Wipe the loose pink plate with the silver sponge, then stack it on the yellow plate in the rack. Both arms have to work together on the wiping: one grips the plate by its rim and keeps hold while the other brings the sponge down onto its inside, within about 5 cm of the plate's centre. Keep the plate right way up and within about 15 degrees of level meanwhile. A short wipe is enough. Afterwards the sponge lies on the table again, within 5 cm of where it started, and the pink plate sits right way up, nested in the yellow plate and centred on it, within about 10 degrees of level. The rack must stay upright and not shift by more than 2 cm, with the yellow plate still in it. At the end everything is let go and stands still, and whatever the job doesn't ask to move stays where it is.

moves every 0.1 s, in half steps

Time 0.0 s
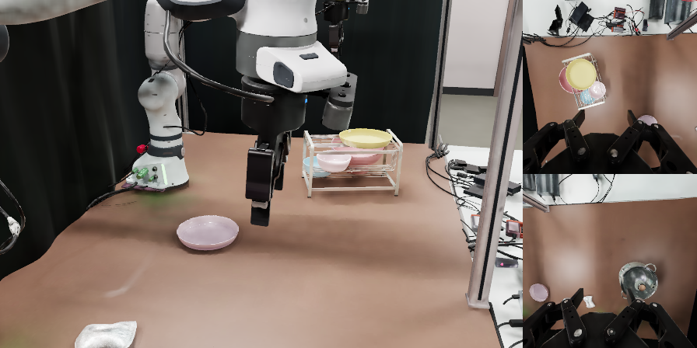C522 R499578400496600507480506402089e388528424 L554574649506600498477500403089e436526683

R487514512 L489514496500500500460
R472526524 L476528490497502501460
R444554551498498499500 L450558478497504503460
R419572574499496497500 L424582469492508504460
R396586593498494495500 L399602461490510505460
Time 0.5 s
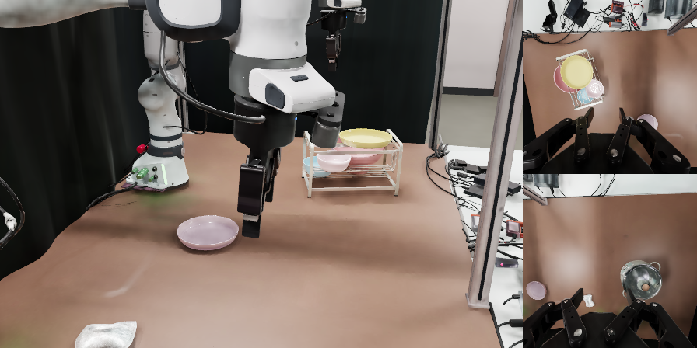C522 R495586406494600507482506402089e382526427 L551582647504600497476498403053e433526683

R378594602498494495500 L383610459487514506468
R368598605498494493500 L373614462485516507477
R365602603498494493500 L371616464483516507486
R368602600496494492500 L372616466481518506500
R368604598497494490500 L375614465481518506500
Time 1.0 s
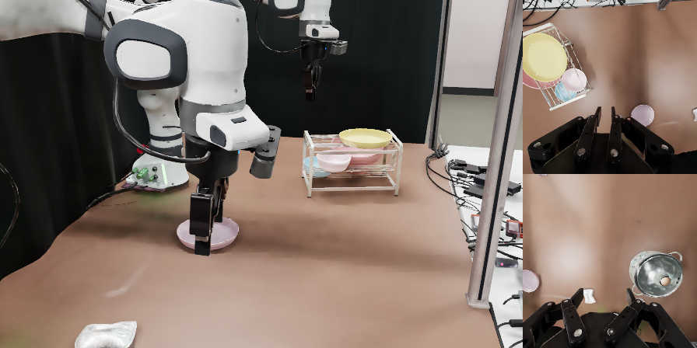C522 R476604425493600505489504401089e361523435 L533604639496599489467489406025e422523685

R374602596497492490500 L375614465478520507500
R376602595497492490500 L377612464478520507500
R379600593497492490500 L380610462478520507500
R381598592497492490500 L382610463478518507500
R382598590498492489500 L384608462481518506500
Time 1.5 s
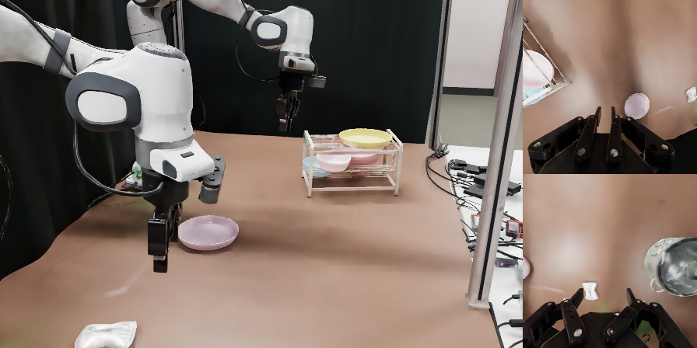C522 R455624444494600503497503400089e343525440 L513626631487597479457475413025e415523686

R384598589498492489500 L386608462481516506500
R387598588498494489500 L388608463482516504500
R390598585497494490500 L390608462483514505500
R395602582497496490500 L395610461484514503500
R401606578497496490500 L400612459486512504500
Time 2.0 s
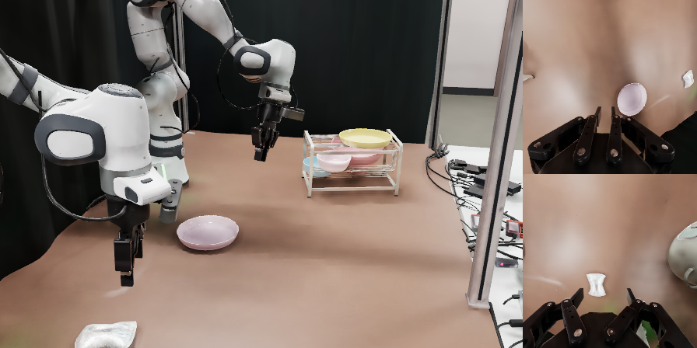C522 R435644462496600501504501400089e330528440 L494647624479593471450465421025e415523686

R409616572499496491500 L408618455488512504500
R415624568499496491500 L414624455490510503500
R430630556500498494500 L427622455493506502500
R441638547 L437620457496504501500
R460628535 L452604462
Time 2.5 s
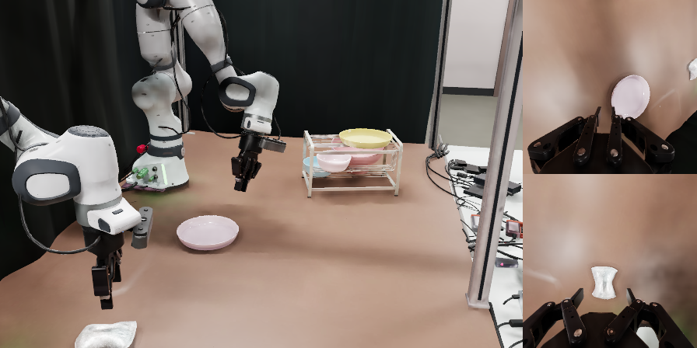C522 R420666473502600499508499400089e333527439 L480669616476592468447460425025e423524680

R474620527 L465590467
R484594522502504505500 L477564475
R492574518502504505500 L486546480
R498546512503504503500 L495522483
R503524510 L500508483
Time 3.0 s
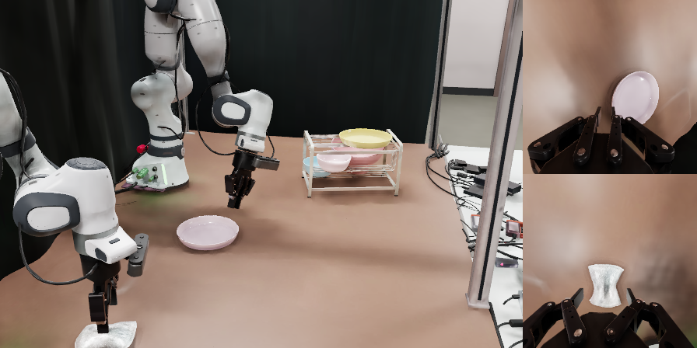C522 R417680475500600499508499400089e353524444 L476680614475592469447460425025e432527673

R507510511 L501500485
R509502510 L501496485
R510500508 L498496487
R510500508 L498498489
R509500505 L497498490
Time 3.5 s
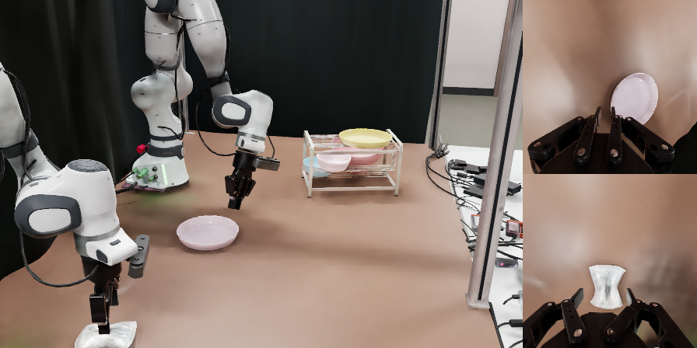C522 R417681476500600500507500400089e355523444 L476680612476591468447460425025e433527673

R505502504 L498498495
hold
hold
hold
hold
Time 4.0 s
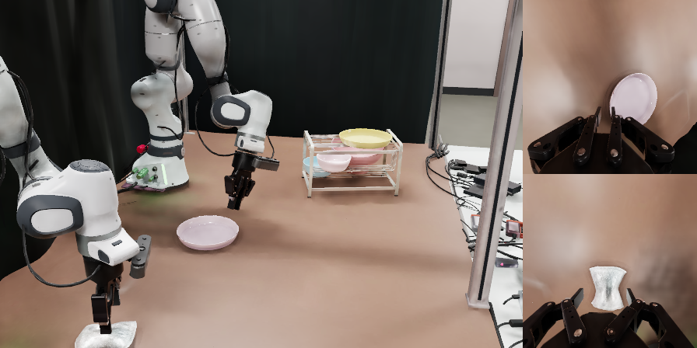C522 R418681476500600500507500400089e357523445 L476680612476591467447459426025e432527673

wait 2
R496502499 L498504499
R494508498 L495508496
R491512497 L493512495
R487518495 L491516495
R486520493 L489518494
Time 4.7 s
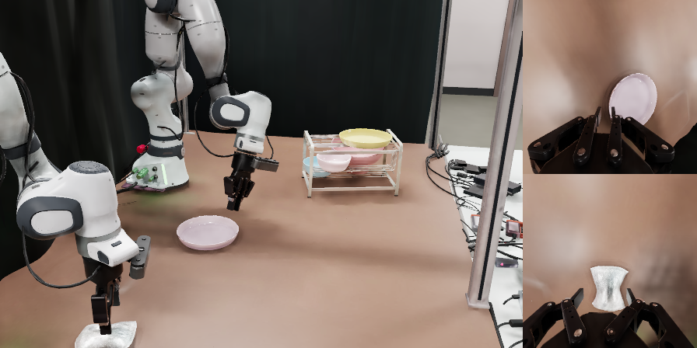C522 R417682477500600500507500400089e359524445 L475681611476591467447459426025e433527672

R484522490 L489518494
R485522488 L489518494
R487522489 L491518495
R487522489 L492518493
R488522487 L492520493
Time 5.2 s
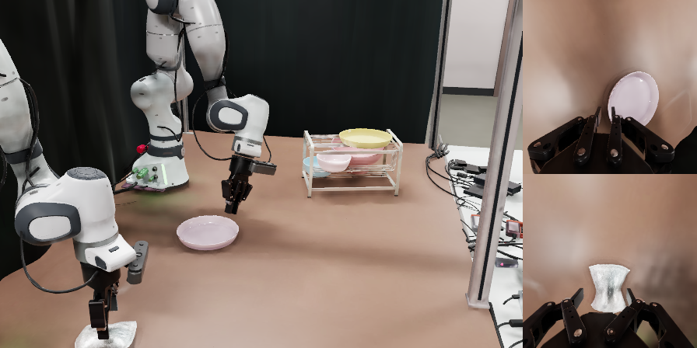C522 R416686477501600500507500400089e363524448 L473683610476591467447459426025e434528670

R488522487 L493520491
R489522488 L493520491
R492522487 L495520490
R492524487 L495520490
R492524487 L495520490
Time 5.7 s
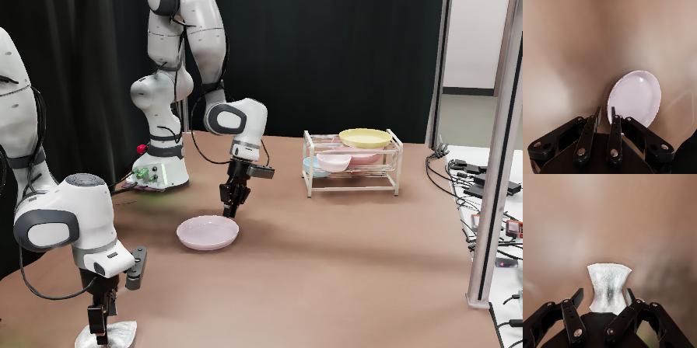C522 R415689477501600500507500400089e368525450 L472686609476591467447459426025e436529669

R492520487499502502500 L495520490
R493518489 L497514490
R494520487 L497514490
R494524487 L499516491
R494522485e507514547 L497518490
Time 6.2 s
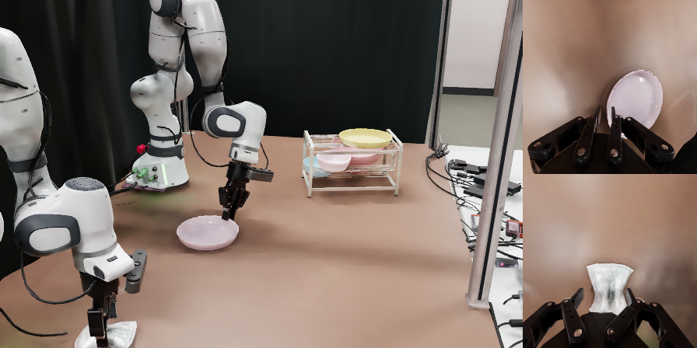C522 R414691478501600501506501400089e372526451 L471688608476591467447459426025e438530667

R495520483e503512546 L495522490
R495518479 L495520490
R495518477493496502500 L497520490
R496516475493496502500 L499518491
R497514478493496502500 L499516491
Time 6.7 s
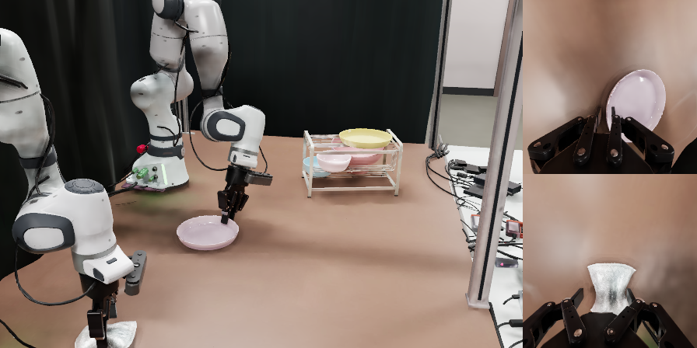C522 R414692478501600502505502400089e372526454 L470691608476591467447460426025e440531665

R497514478493498502500 L498516493
R497512478493498502500 L496516492
R500500500500500500500 L500500500
R500500500
R501498504
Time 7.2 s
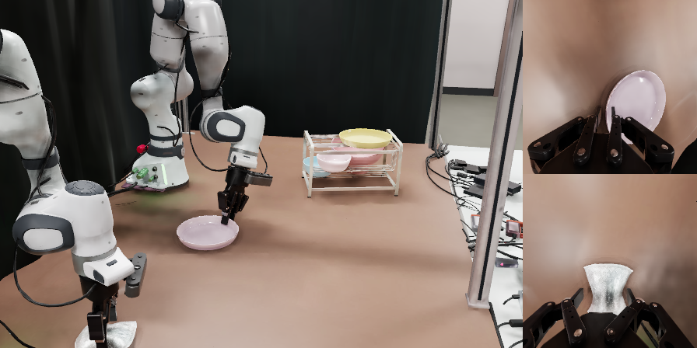C522 R414692477501600501506501400089e372527455 L471691607476591467447459426025e441532665

R497498503
hold
hold
hold
R500500500500500500460 L500500500500500500475
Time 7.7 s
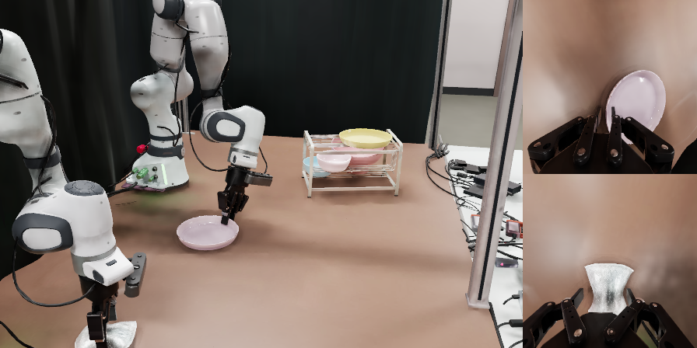C522 R414692477501600502506502400087e372527455 L471691607476591467447459426024e441532665

R500500500500500500460 L500500500500500500475
R500500500500500500460 L500500500500500500477
R500500500500500500460 L500500500500500500487
R500500500500500500460 L500500500500500500495
R500500500500500500460 L500500500500500500495
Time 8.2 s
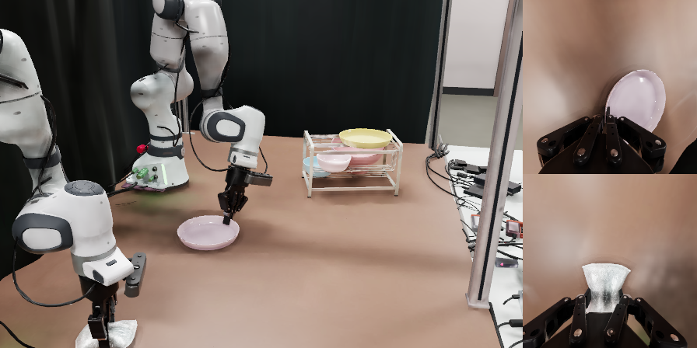C522 R414692477501600502506502400055e372527455 L471691607476591467447459426006e441532665

R500500500500500500460 L500500500500500500495
R500500500500500500460
R500500500500500500460
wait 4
R506488502 L500490500
R503484503504500501490 L500490500
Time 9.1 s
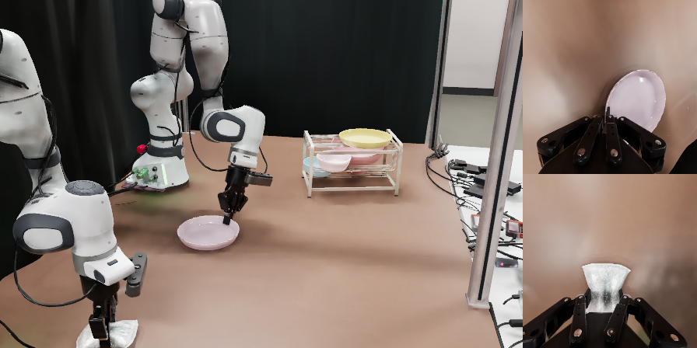C522 R416692477501600501507501400055e372527455 L471691607476591467446460426005e441532665

R498484506 L500490500
R483488507505502504490e510488440 L500490500
R474492508504502506490e509490450 L500490500
R475494506502502505490 L498490499
R480494502 L497492501
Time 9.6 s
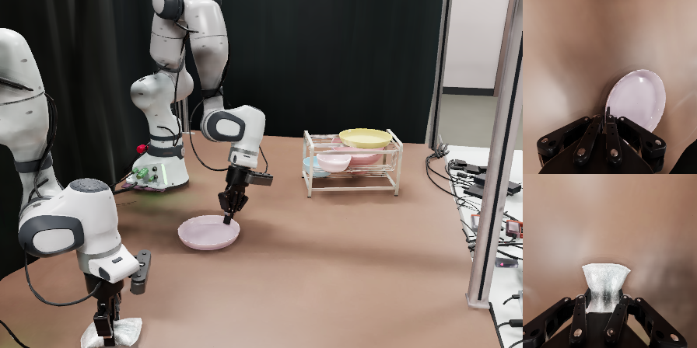C522 R417691477501600501507501400055e374526450 L471690607477592467446460426005e441531665

R480494502 L497492501
R480494504 L495496502
R487496502 L494498504
R494496500 L496500505
R498500495 L497500503
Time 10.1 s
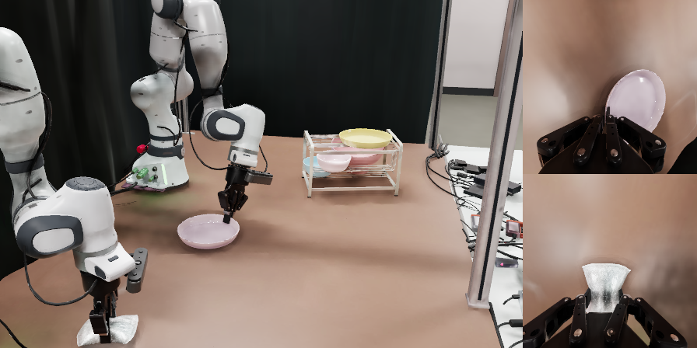C522 R415690479500600503506503400055e374525446 L471690607476591467447459426005e440531665

R498502493
R498504493
R498504495
R499504497
hold
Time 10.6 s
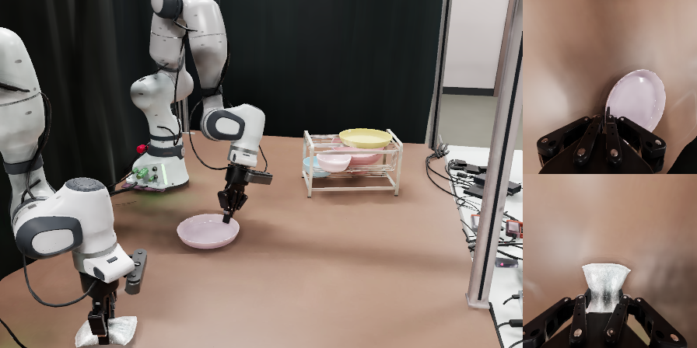C522 R414690478499600503506503400055e374525446 L471689607476591467447459426005e440531666

hold
R506500502
R506500502
R506500502
R506500502
R506500502
R506500502
R506500502
R506500502
hold
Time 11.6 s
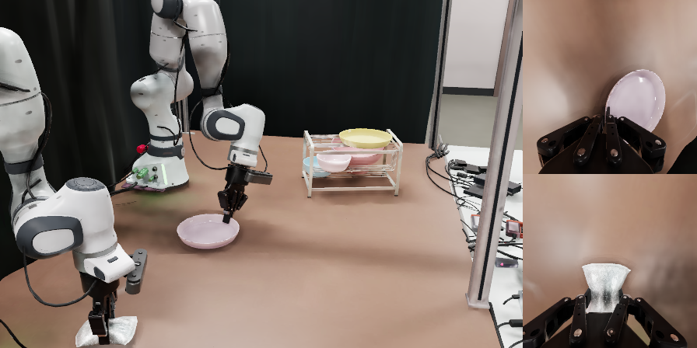C522 R414690478499600503506503400055e374525446 L471689607476591467447459426005e440531666

hold
hold
hold
hold
hold
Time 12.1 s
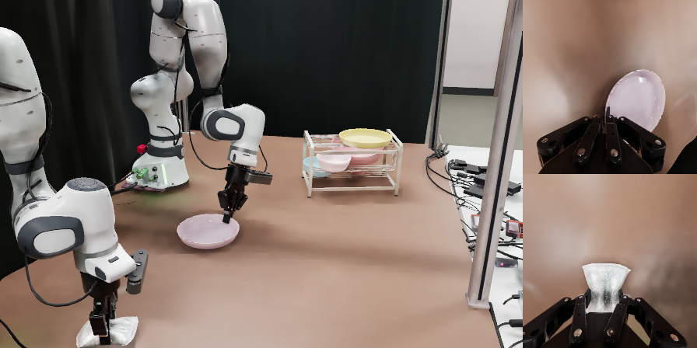C522 R415690478500600503506503400055e375525446 L471689607476591467447459426005e439531666

hold
R509486516500506500490 L501488496
R521474531500510500490 L503474492
R547448559500524500490 L508468484500492500495
R569426583502536501490 L512464479500486500495
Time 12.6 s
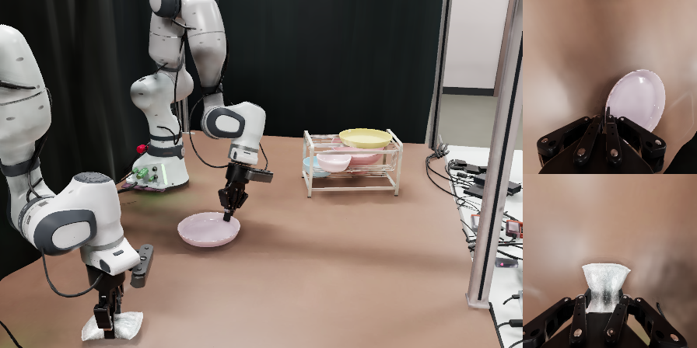C522 R418688482500600500500500400055e375525445 L471687606477591466448459425005e438530667

R585416610504550499490 L512472470497476501495
R592416625504558499490 L514478465497468501495
R591430629502566501490 L516488455495458502495
R590446631501570503490 L521494446496452501495
R587464632499572502490 L523500445496450499495
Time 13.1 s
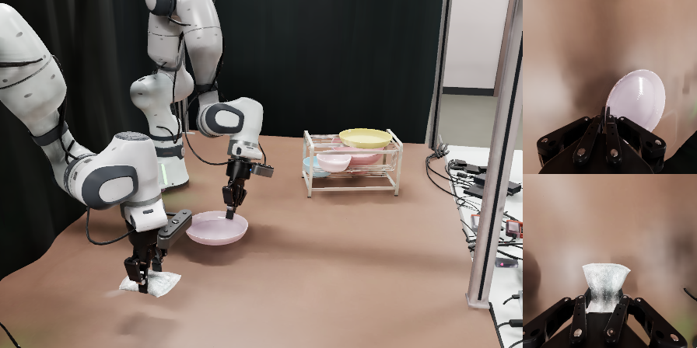C522 R436673503501600503462503408055e374525446 L474682599483590459466456417005e435529667

R589478633497572503490 L523506447498448499495
R591488635497572503490e509546645 L523512451500450500495
R594492637497574503490e508558653 L524516455499452502495
R601496643497574503490 L523520459500458500495
R606498647497572501490 L522520461502462501495
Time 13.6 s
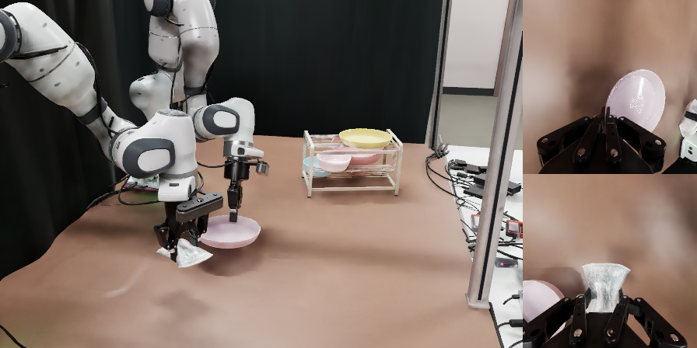C522 R453668525501600501424502436055e376532466 L477681591495588453492453412005e436530664

R609504648497568501490 L521522465502468501495
R611508649497562501490 L520522467502474501495
R609516648499550504490e542626635 L518522472503478499495
R610524646501538504490e553636622 L516522478504484499495
R598530632501524503490 L511522487505490498495
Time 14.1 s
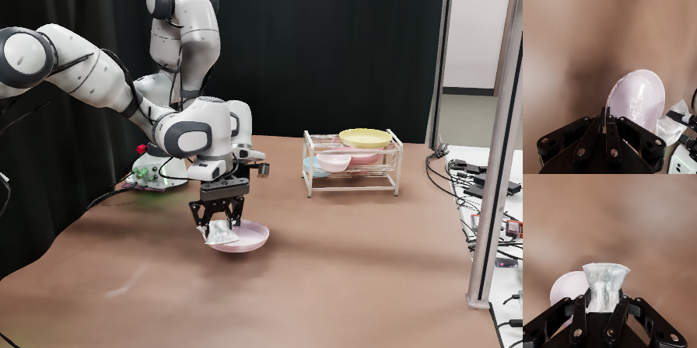C522 R471668549502600499406501465055e381549488 L480681585500587451504451413005e438532661

R586534617501512503490 L506520494505494498495
R563530592503506503490 L504520499507494498495
R544522575506502506490 L502518501507496498495
R525512555508502507490 L501518503505496498495
R512500540510502508490 L501518503505496498495
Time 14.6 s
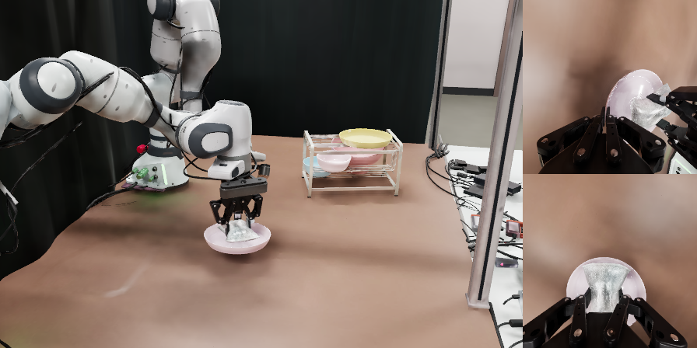C522 R482674560503600495405502468055e388564497 L480682585502588452505452413005e439533660

R502494530510502508490 L499516502
R496492528510502508490 L502512501
R493492525510502508490 L503508499
R493492525510502508490
R496494518509502505490
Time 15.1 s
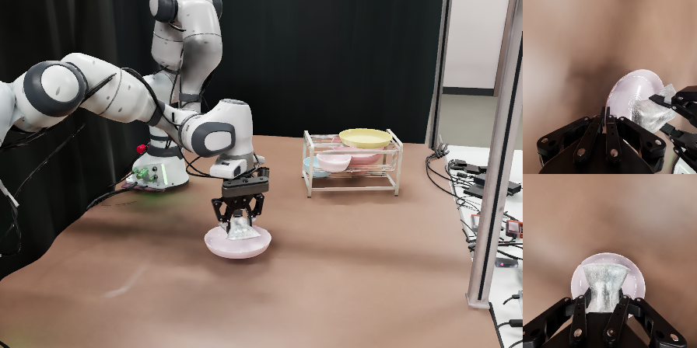C522 R482673562501600498405501469055e390565498 L480684585502588453506453412005e441534658

R499496510505500504490 L502496501
R499498504 L501496503
L499496502
L499496502
L499496502
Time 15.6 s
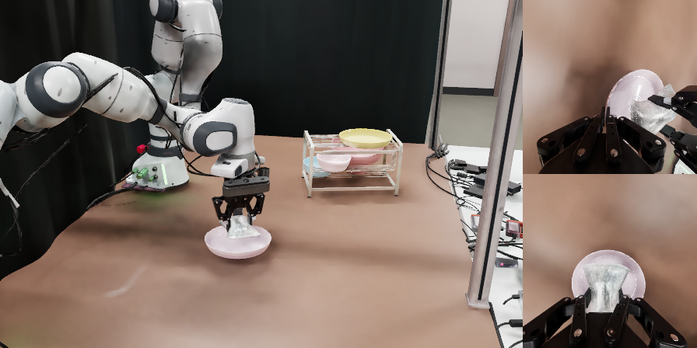C522 R482673563500600499405500469055e391565497 L480684584503588453506453412005e441534658

L499496502
L499496502
L499496502
L499496502
L499496502
L499496502
L499496502
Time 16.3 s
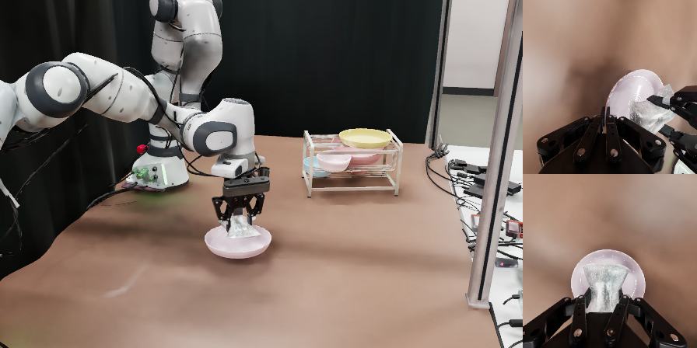C522 R482673564500600499405500469055e391565497 L481684584503588453506453412005e441534658

L499498504
L499500504
L499500504
L497500503
hold
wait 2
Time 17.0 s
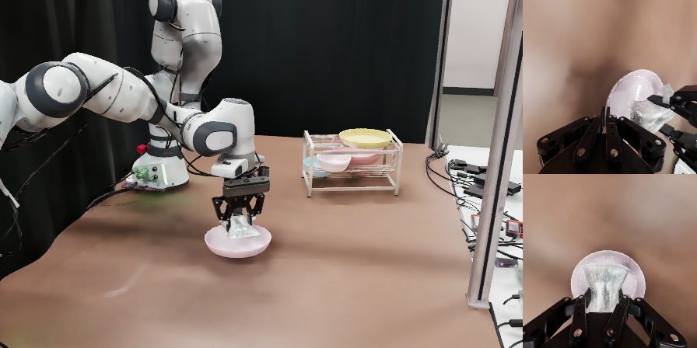C522 R482673563500600499405500469055e391566497 L480683585503588453505453412005e440534658

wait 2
R499514497
R498528495
R498542495
R497552497
R499552502
R502548505
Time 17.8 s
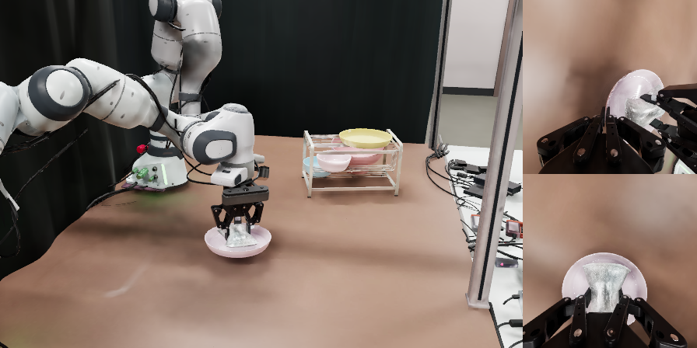C522 R481679562499600498405498469055e391568498 L480683585503588453505453412005e440534658

R504538508
R506530508e496518511
R516522503505500498490e501518509
R527516497
R537514502
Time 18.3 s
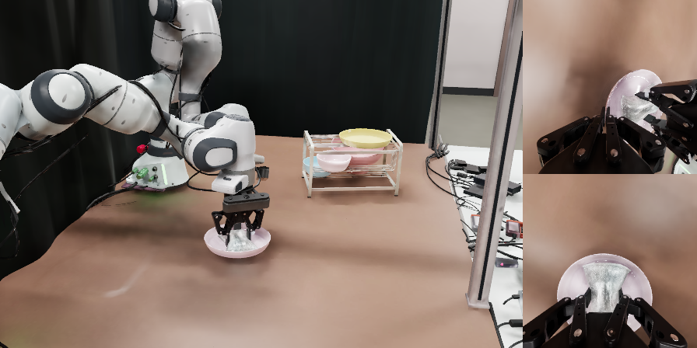C522 R482683561498600499405498469055e391570500 L480684585503588453506453412005e440534658

R545516511
R532520524
R515524531
R492524529
R474522525
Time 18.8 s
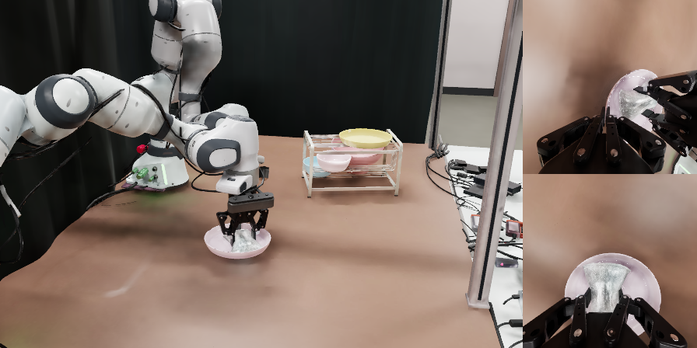C522 R484684563500600499405500468055e392573500 L480684585502588453506453412005e440534658

R459520515 L503498497
R451518508 L504498495
R452518492 L506498496
R457516479e461474503 L505498498
R473512469e470474500 L507498498
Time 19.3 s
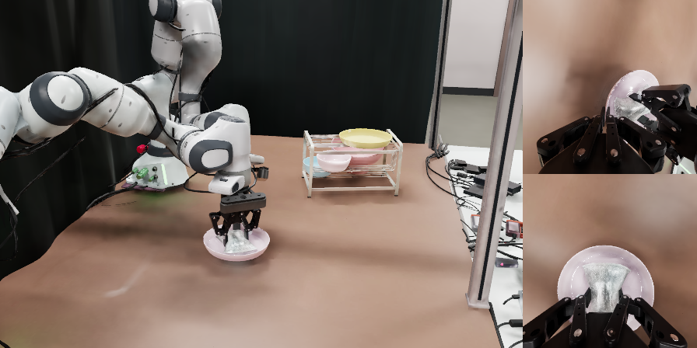C522 R479685565500600499405500467055e389572501 L480684585502588453506453412006e440534658

R487510464 L507498498
R508512465 L507498498
R524514468 L506498500
R534516480 L503502503
R544516490 L500504506
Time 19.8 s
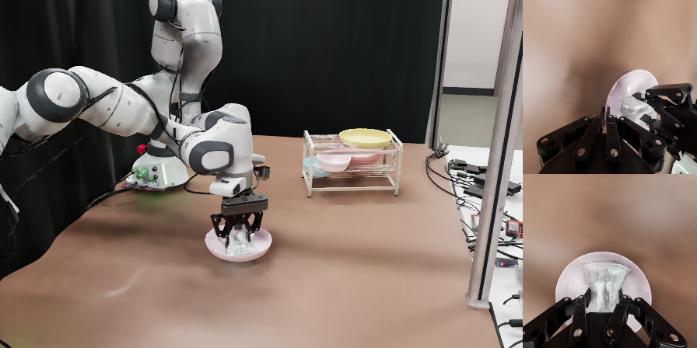C522 R482684561500600499405500469055e389571501 L481683584503588452506452412006e440534658

R540516506 L498504506
R537518521 L496504505
R519520532 L496504505
R504522537 L496504505
R484522535 L495504502
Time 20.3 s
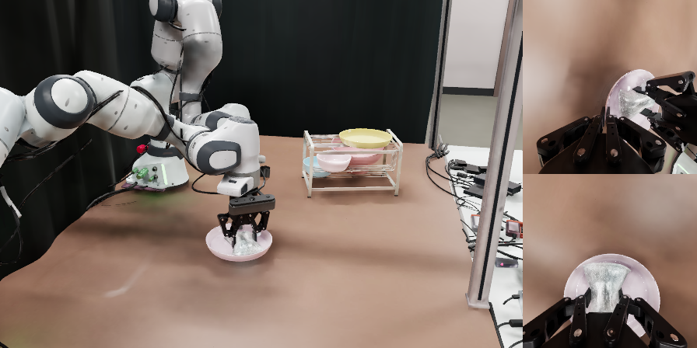C522 R485685562500600500405500468055e392574501 L481683585503588453506453412006e440534659

R471520530 L495502502
R471520522
R471518509
R473518499 L499498496
R474518491 L499498496
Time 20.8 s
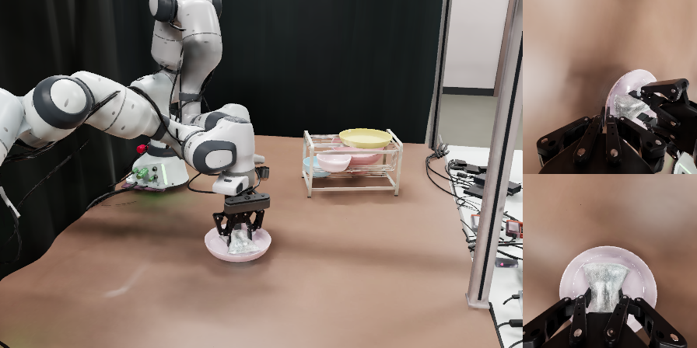C522 R482685565500600500406500467055e390574502 L480684585502588453505453412006e440534658

R477516488 L501498496
R486514487 L503498497
R493514485 L505496498
R500514483 L505496498
R502514482 L505498498
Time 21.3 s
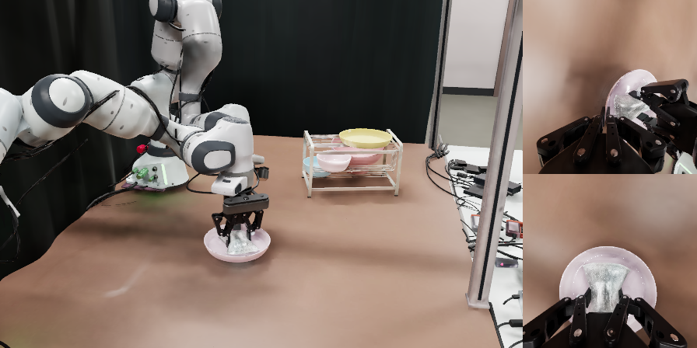C522 R481685565500600500406500467055e390574502 L480684585502588453505453412006e440534658

R502514482 L504498499
R500514483
R497516484
R496516486e495500502
R500500500500500500490
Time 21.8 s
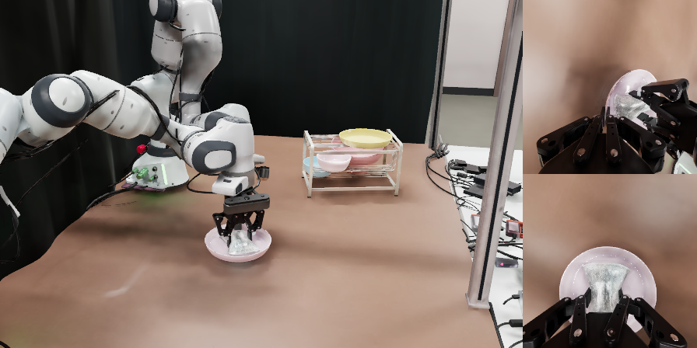C522 R482685564500600500405500468055e390574502 L481683585503588453505453412006e440534658

hold
hold
R497502501 L497502503
R496504501 L497502503
R496504501 L497502503
R497504501 L497502503
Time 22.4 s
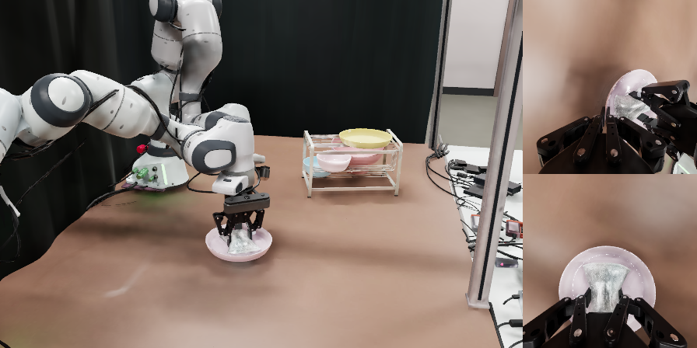C522 R482685565500600500406500467055e389574502 L481683584503588453506453412006e440534658

L497502503
L497502503
R501504498 L497502503
L497502503
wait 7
R502476501
R500452500
R493424491
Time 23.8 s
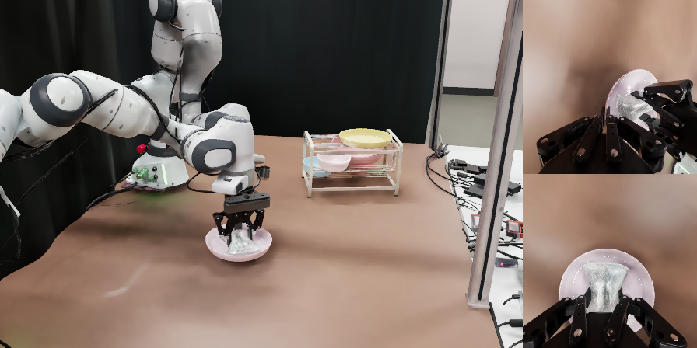C522 R482684564501600499405500467055e388573502 L481683585503588453506453412006e440534659

R483400483
R453408452 L512498515499498502494
R428428420 L527494533
R397458382 L554480565499490502494
R380482359e402366434 L577466595500484500494
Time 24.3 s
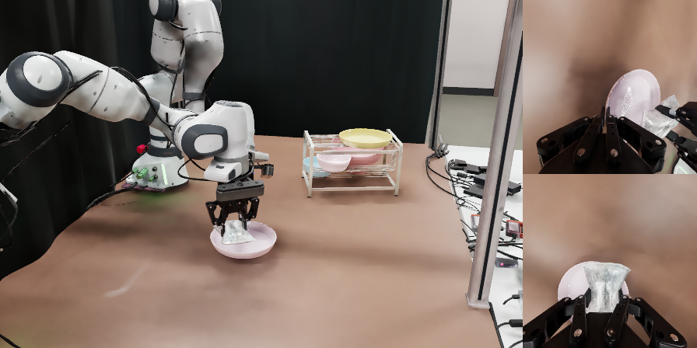C522 R477673554501600498405501468055e381561498 L485682589504589454508454412006e439533661

R365496345e402368422 L590444614500476500494
R358500343 L593428623498472499494
R353504345508498503490 L584410623497470501494
R352504347509498505490 L577400620498468499494
R351504349509498505490 L570392615498466499494
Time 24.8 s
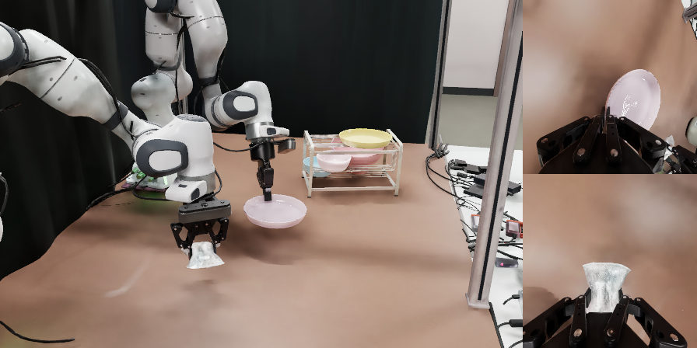C522 R459675526503600496405501469055e366544487 L504669610513589456523454414006e431527673

R351504351509496505490e465388350 L566386614498466499494
R349504356509494505490e476396337 L565384612498466499494
R347510362508494507490 L569384613498466499494
R347520368510494508490 L572388616499468497494
R347532375509496510490 L576392617499468497494
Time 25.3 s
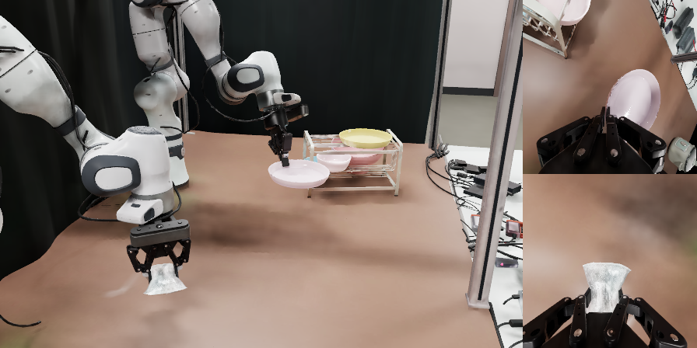C522 R440673499504600497405503469055e356530467 L518649630522588459541453421006e415523685

R359548387507496509490e471466407 L583404620501472498495
R375558391504494506490e472480440 L591412621501476498494
R406568412501494503490 L605428623501484498495
R435572431 L618440624499492497495
R458570458 L628462625
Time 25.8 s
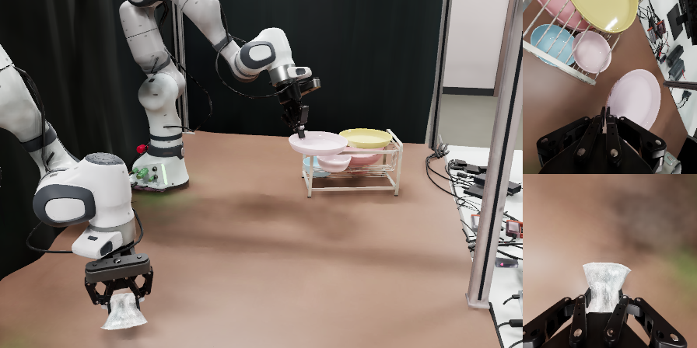C522 R423682481502600498405501469055e354526457 L531634653527588461550453428006e410523689

R469568481 L636480626
R474556502507498505490 L639498623
R481544519511500504490e594504490 L640512621
R484530526512500502490e561508500 L631516605
R487522525510498501490e538508511 L618518592
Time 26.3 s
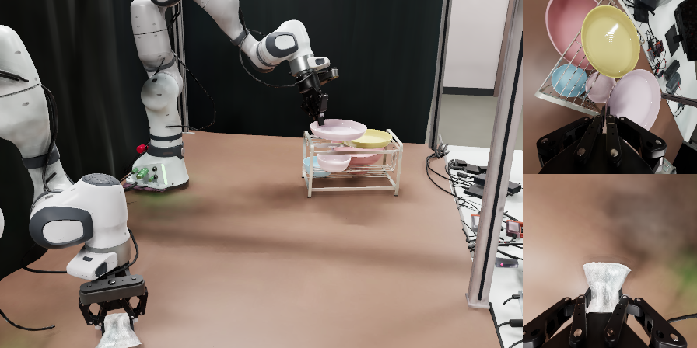C522 R420691477500600497405499469055e369527456 L549631674528588461551452429006e423523690

R492514523509496499490e521506512 L597516570503506499494
R499506521505496498490 L578514550503506499494
R506500515503496497490 L558510533
R506498515501496496490 L543508521
R504498512501496496490 L535508516
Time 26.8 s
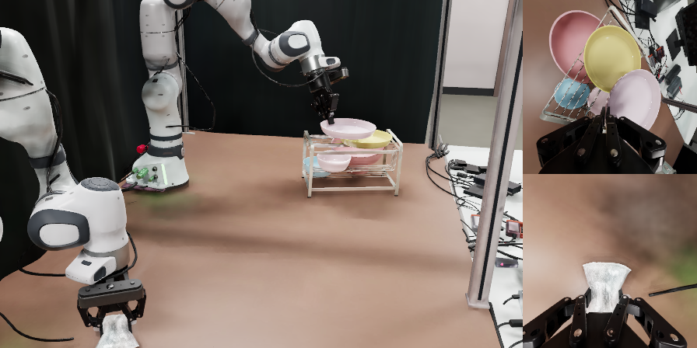C522 R419692478499600499405499469055e371528458 L557632680527588461551453428006e432525691

R504498512501496496490 L528508516
R503498510 L526508516
R504498506 L526508517
L524508515
L518506508
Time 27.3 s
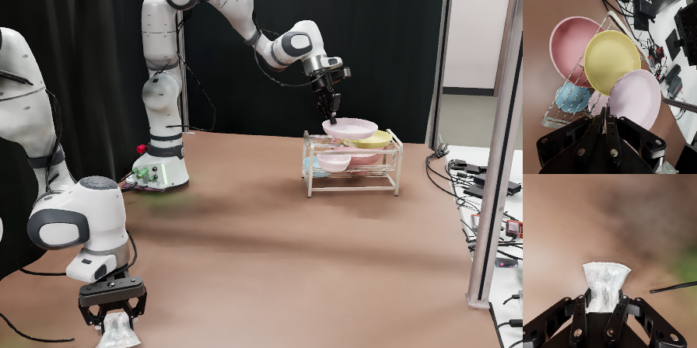C522 R419692480500600499405500468055e371528458 L559633682527588462550453427006e434525691

L512504502
L506500496
L500498494
L497496497
L496496499
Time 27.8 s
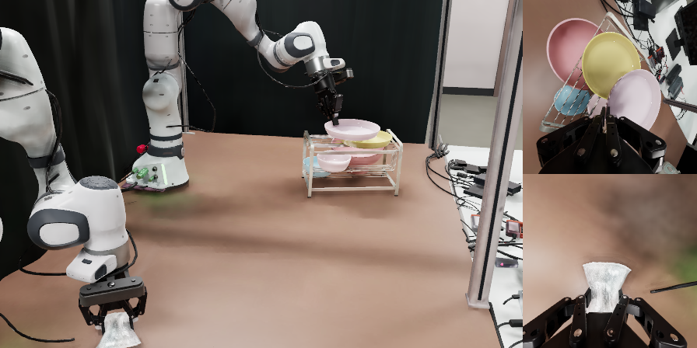C522 R419692480500600499405500468055e371528458 L561634682527588462549453427006e436526691

L496496501
L496496501
L496496499
L494496498
L494496498
L494498498
L494498498
L494500498
L494502498
L496502499
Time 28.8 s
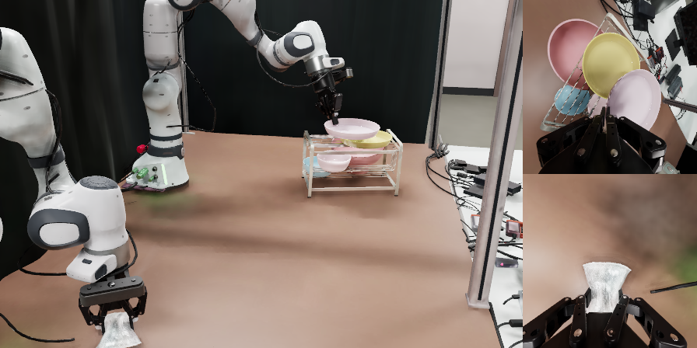C522 R419692480500600499405500468055e371528458 L561633682527588461549453427006e435526691

hold
hold
hold
hold
hold
R498500499502500501535 L517500519
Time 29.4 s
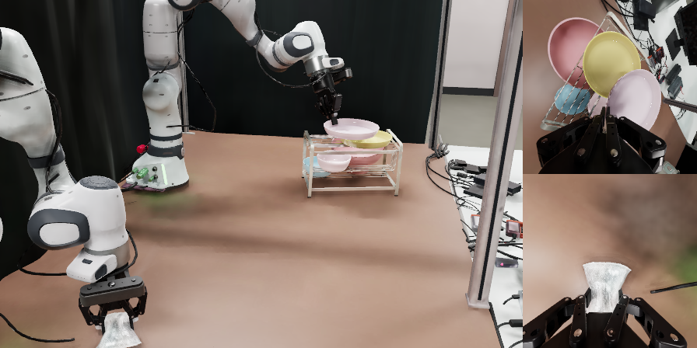C522 R419692480500600499405500468055e371528458 L560633682527588461549453427006e435526691

R498500499502500501535 L531500538
R498500499502500501535 L555502568
R497500501502500501526 L575504590
R497478503502500501517 L589510599
R497458503502500501508 L593518598501502503494
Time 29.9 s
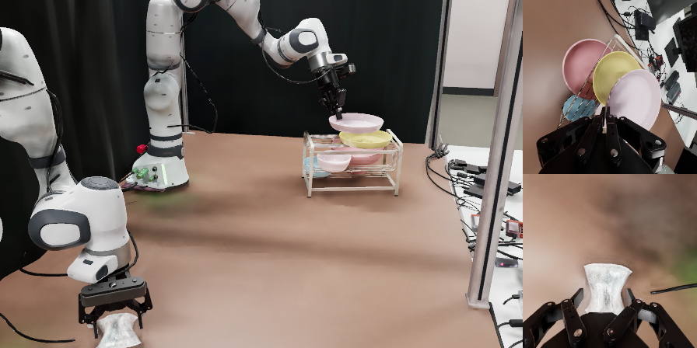C522 R421691479501600499406501467089e370527458 L567632695529588462550452428006e440527693

R494418504e338488478 L581534577
R478382507e252506482 L568548555503504503494
R475356512e201526483 L549556530501506503495
R486324521e162548480 L533556514501506503495
R504312537507496492500e164556474 L523548506
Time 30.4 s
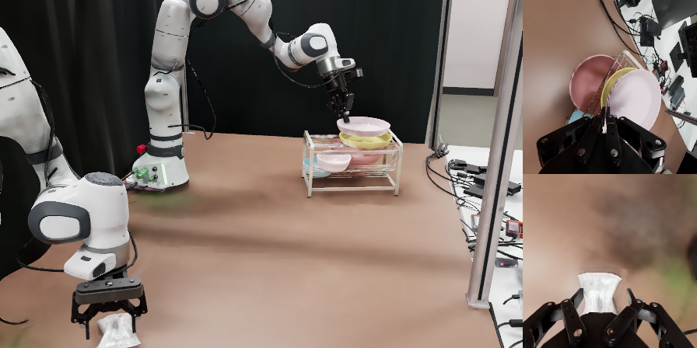C522 R418687472494600494405492471089e358527458 L574638702527588462551453428006e450532695

R512306557513494488500e180564463 L520538505
R511328572516492484500e230562455 L520528505
R506364568516492484500e295556456 L520524505
R496416541510494489500 L521518505
R493460514506498496500 L521516507
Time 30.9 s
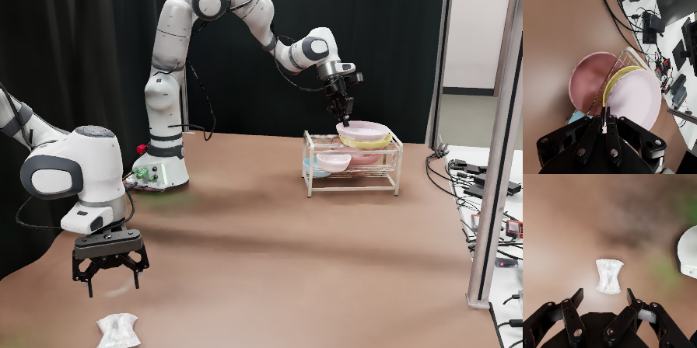C522 R420666480501600498406500467089e325533455 L573641702526588461551453428006e452533695

R491484501 L521516507
R490494499 L521514507
R489498500 L521514507
R493498502 L519514507
R494498504 L516510503
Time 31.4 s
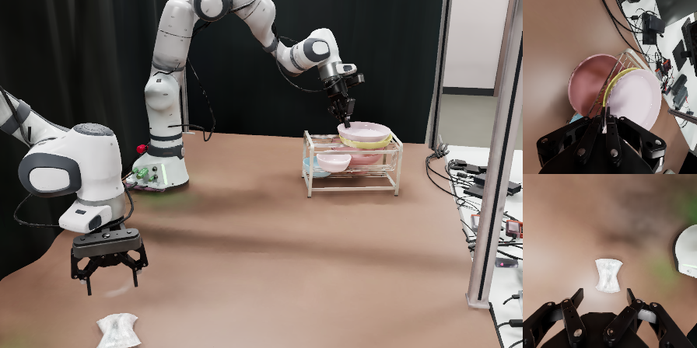C522 R420665479500600500405500468089e323534454 L575643703527588462550453427006e453534696

R495498502 L510506501
R497498503 L504500499
hold
L499496497
L496498499
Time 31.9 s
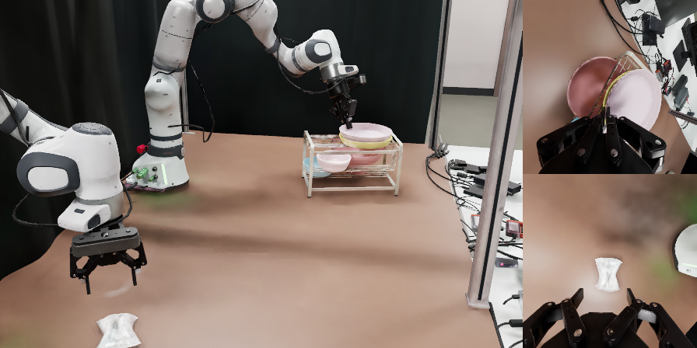C522 R419664480500600500405500467089e322535454 L577643703527589462550454427006e455534696

L494498498
L494498498
L496498499
L496498501
L496498501
L496498501
L496498501
L496498501
L496498501
L494498498
L494498498
L494500498
L496500499
hold
L498500499500500500516
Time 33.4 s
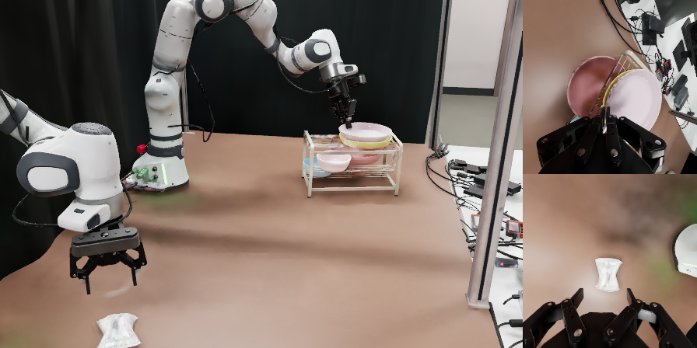C522 R419664480500600500405500468089e322535454 L576643703527589462550454427006e454534695

L500500500500500500516
L500500500500500500515
L500502500500500500506
L500504500
L500504500
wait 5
L494478511
L486454521
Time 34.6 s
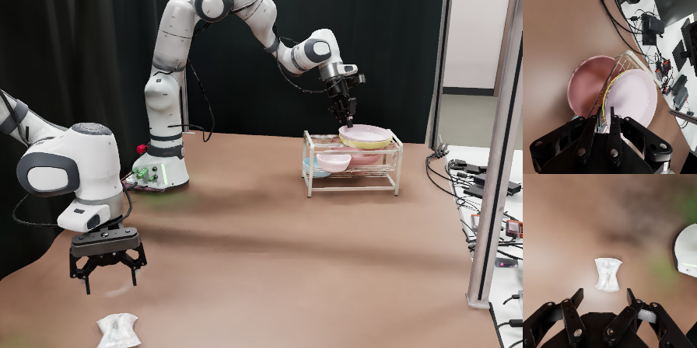C522 R419664480500600500405500468089e322535454 L576642703527588462550453427021e453534696

L474416538
L460384548
L456388546
L458404542
L469444527502502507500
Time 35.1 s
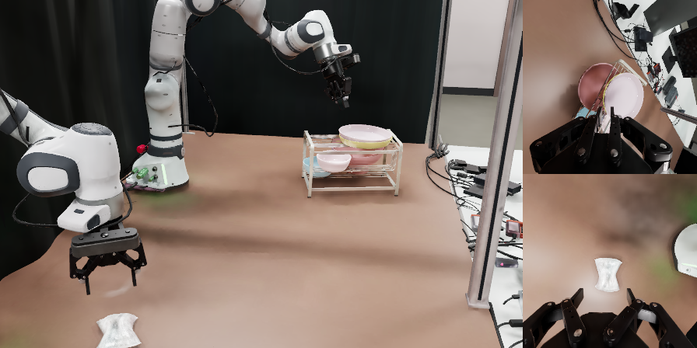C522 R419665480500600500405500468089e322535454 L572625710530587461548451428021e445529696

L480476516502502507500
L488498511504502508500
L490506509503500510500
L490506509503500510500
L490506509504502508500
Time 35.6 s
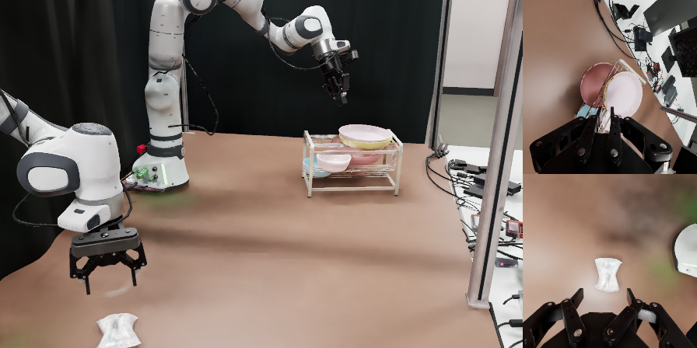C522 R419664480500600500405500468089e322535454 L570623710529588461549452427021e443529696

L495504509502502505500
L500500506
L503498503
L506498502
L506500500
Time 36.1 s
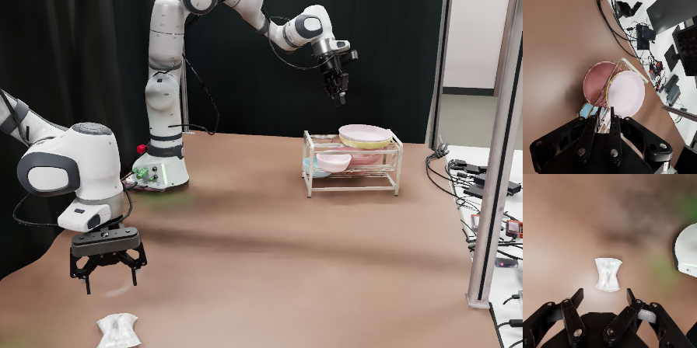C522 R419664480500600500405500468089e322535454 L569623711527588462549453427021e443529697

L506502500
L504502499
hold
hold
hold
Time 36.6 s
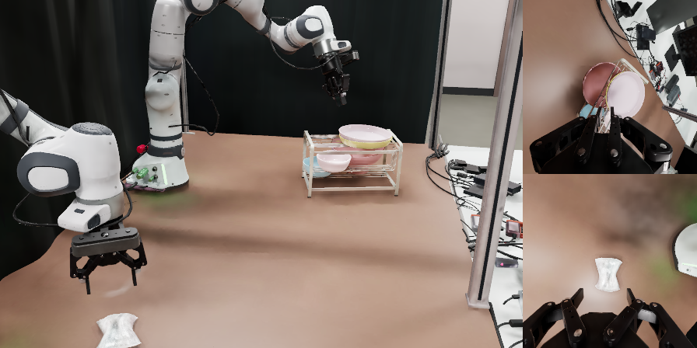C522 R419664480500600500405500468089e322535454 L570623711527588462549453427021e444529697

hold
hold
hold
hold
hold
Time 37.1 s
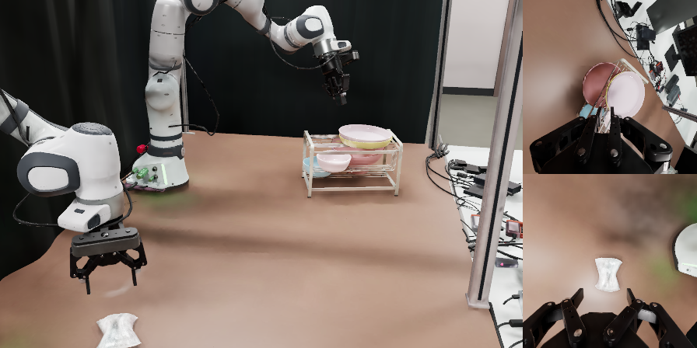C522 R419664480500600500405500468089e322535454 L570623711527588462549453427021e444529697

hold
hold
hold
hold
hold
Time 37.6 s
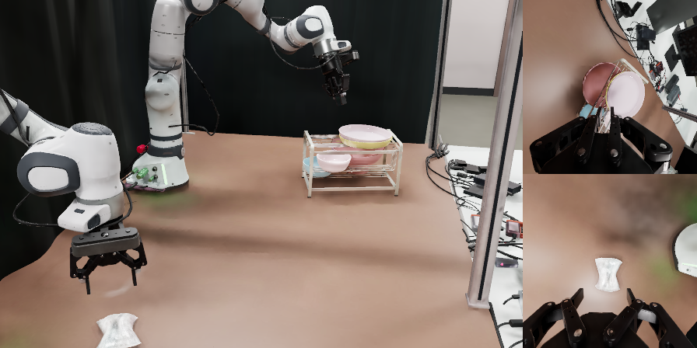C522 R419664480500600500405500468089e322535454 L570623711527588462549453427021e444529697

done
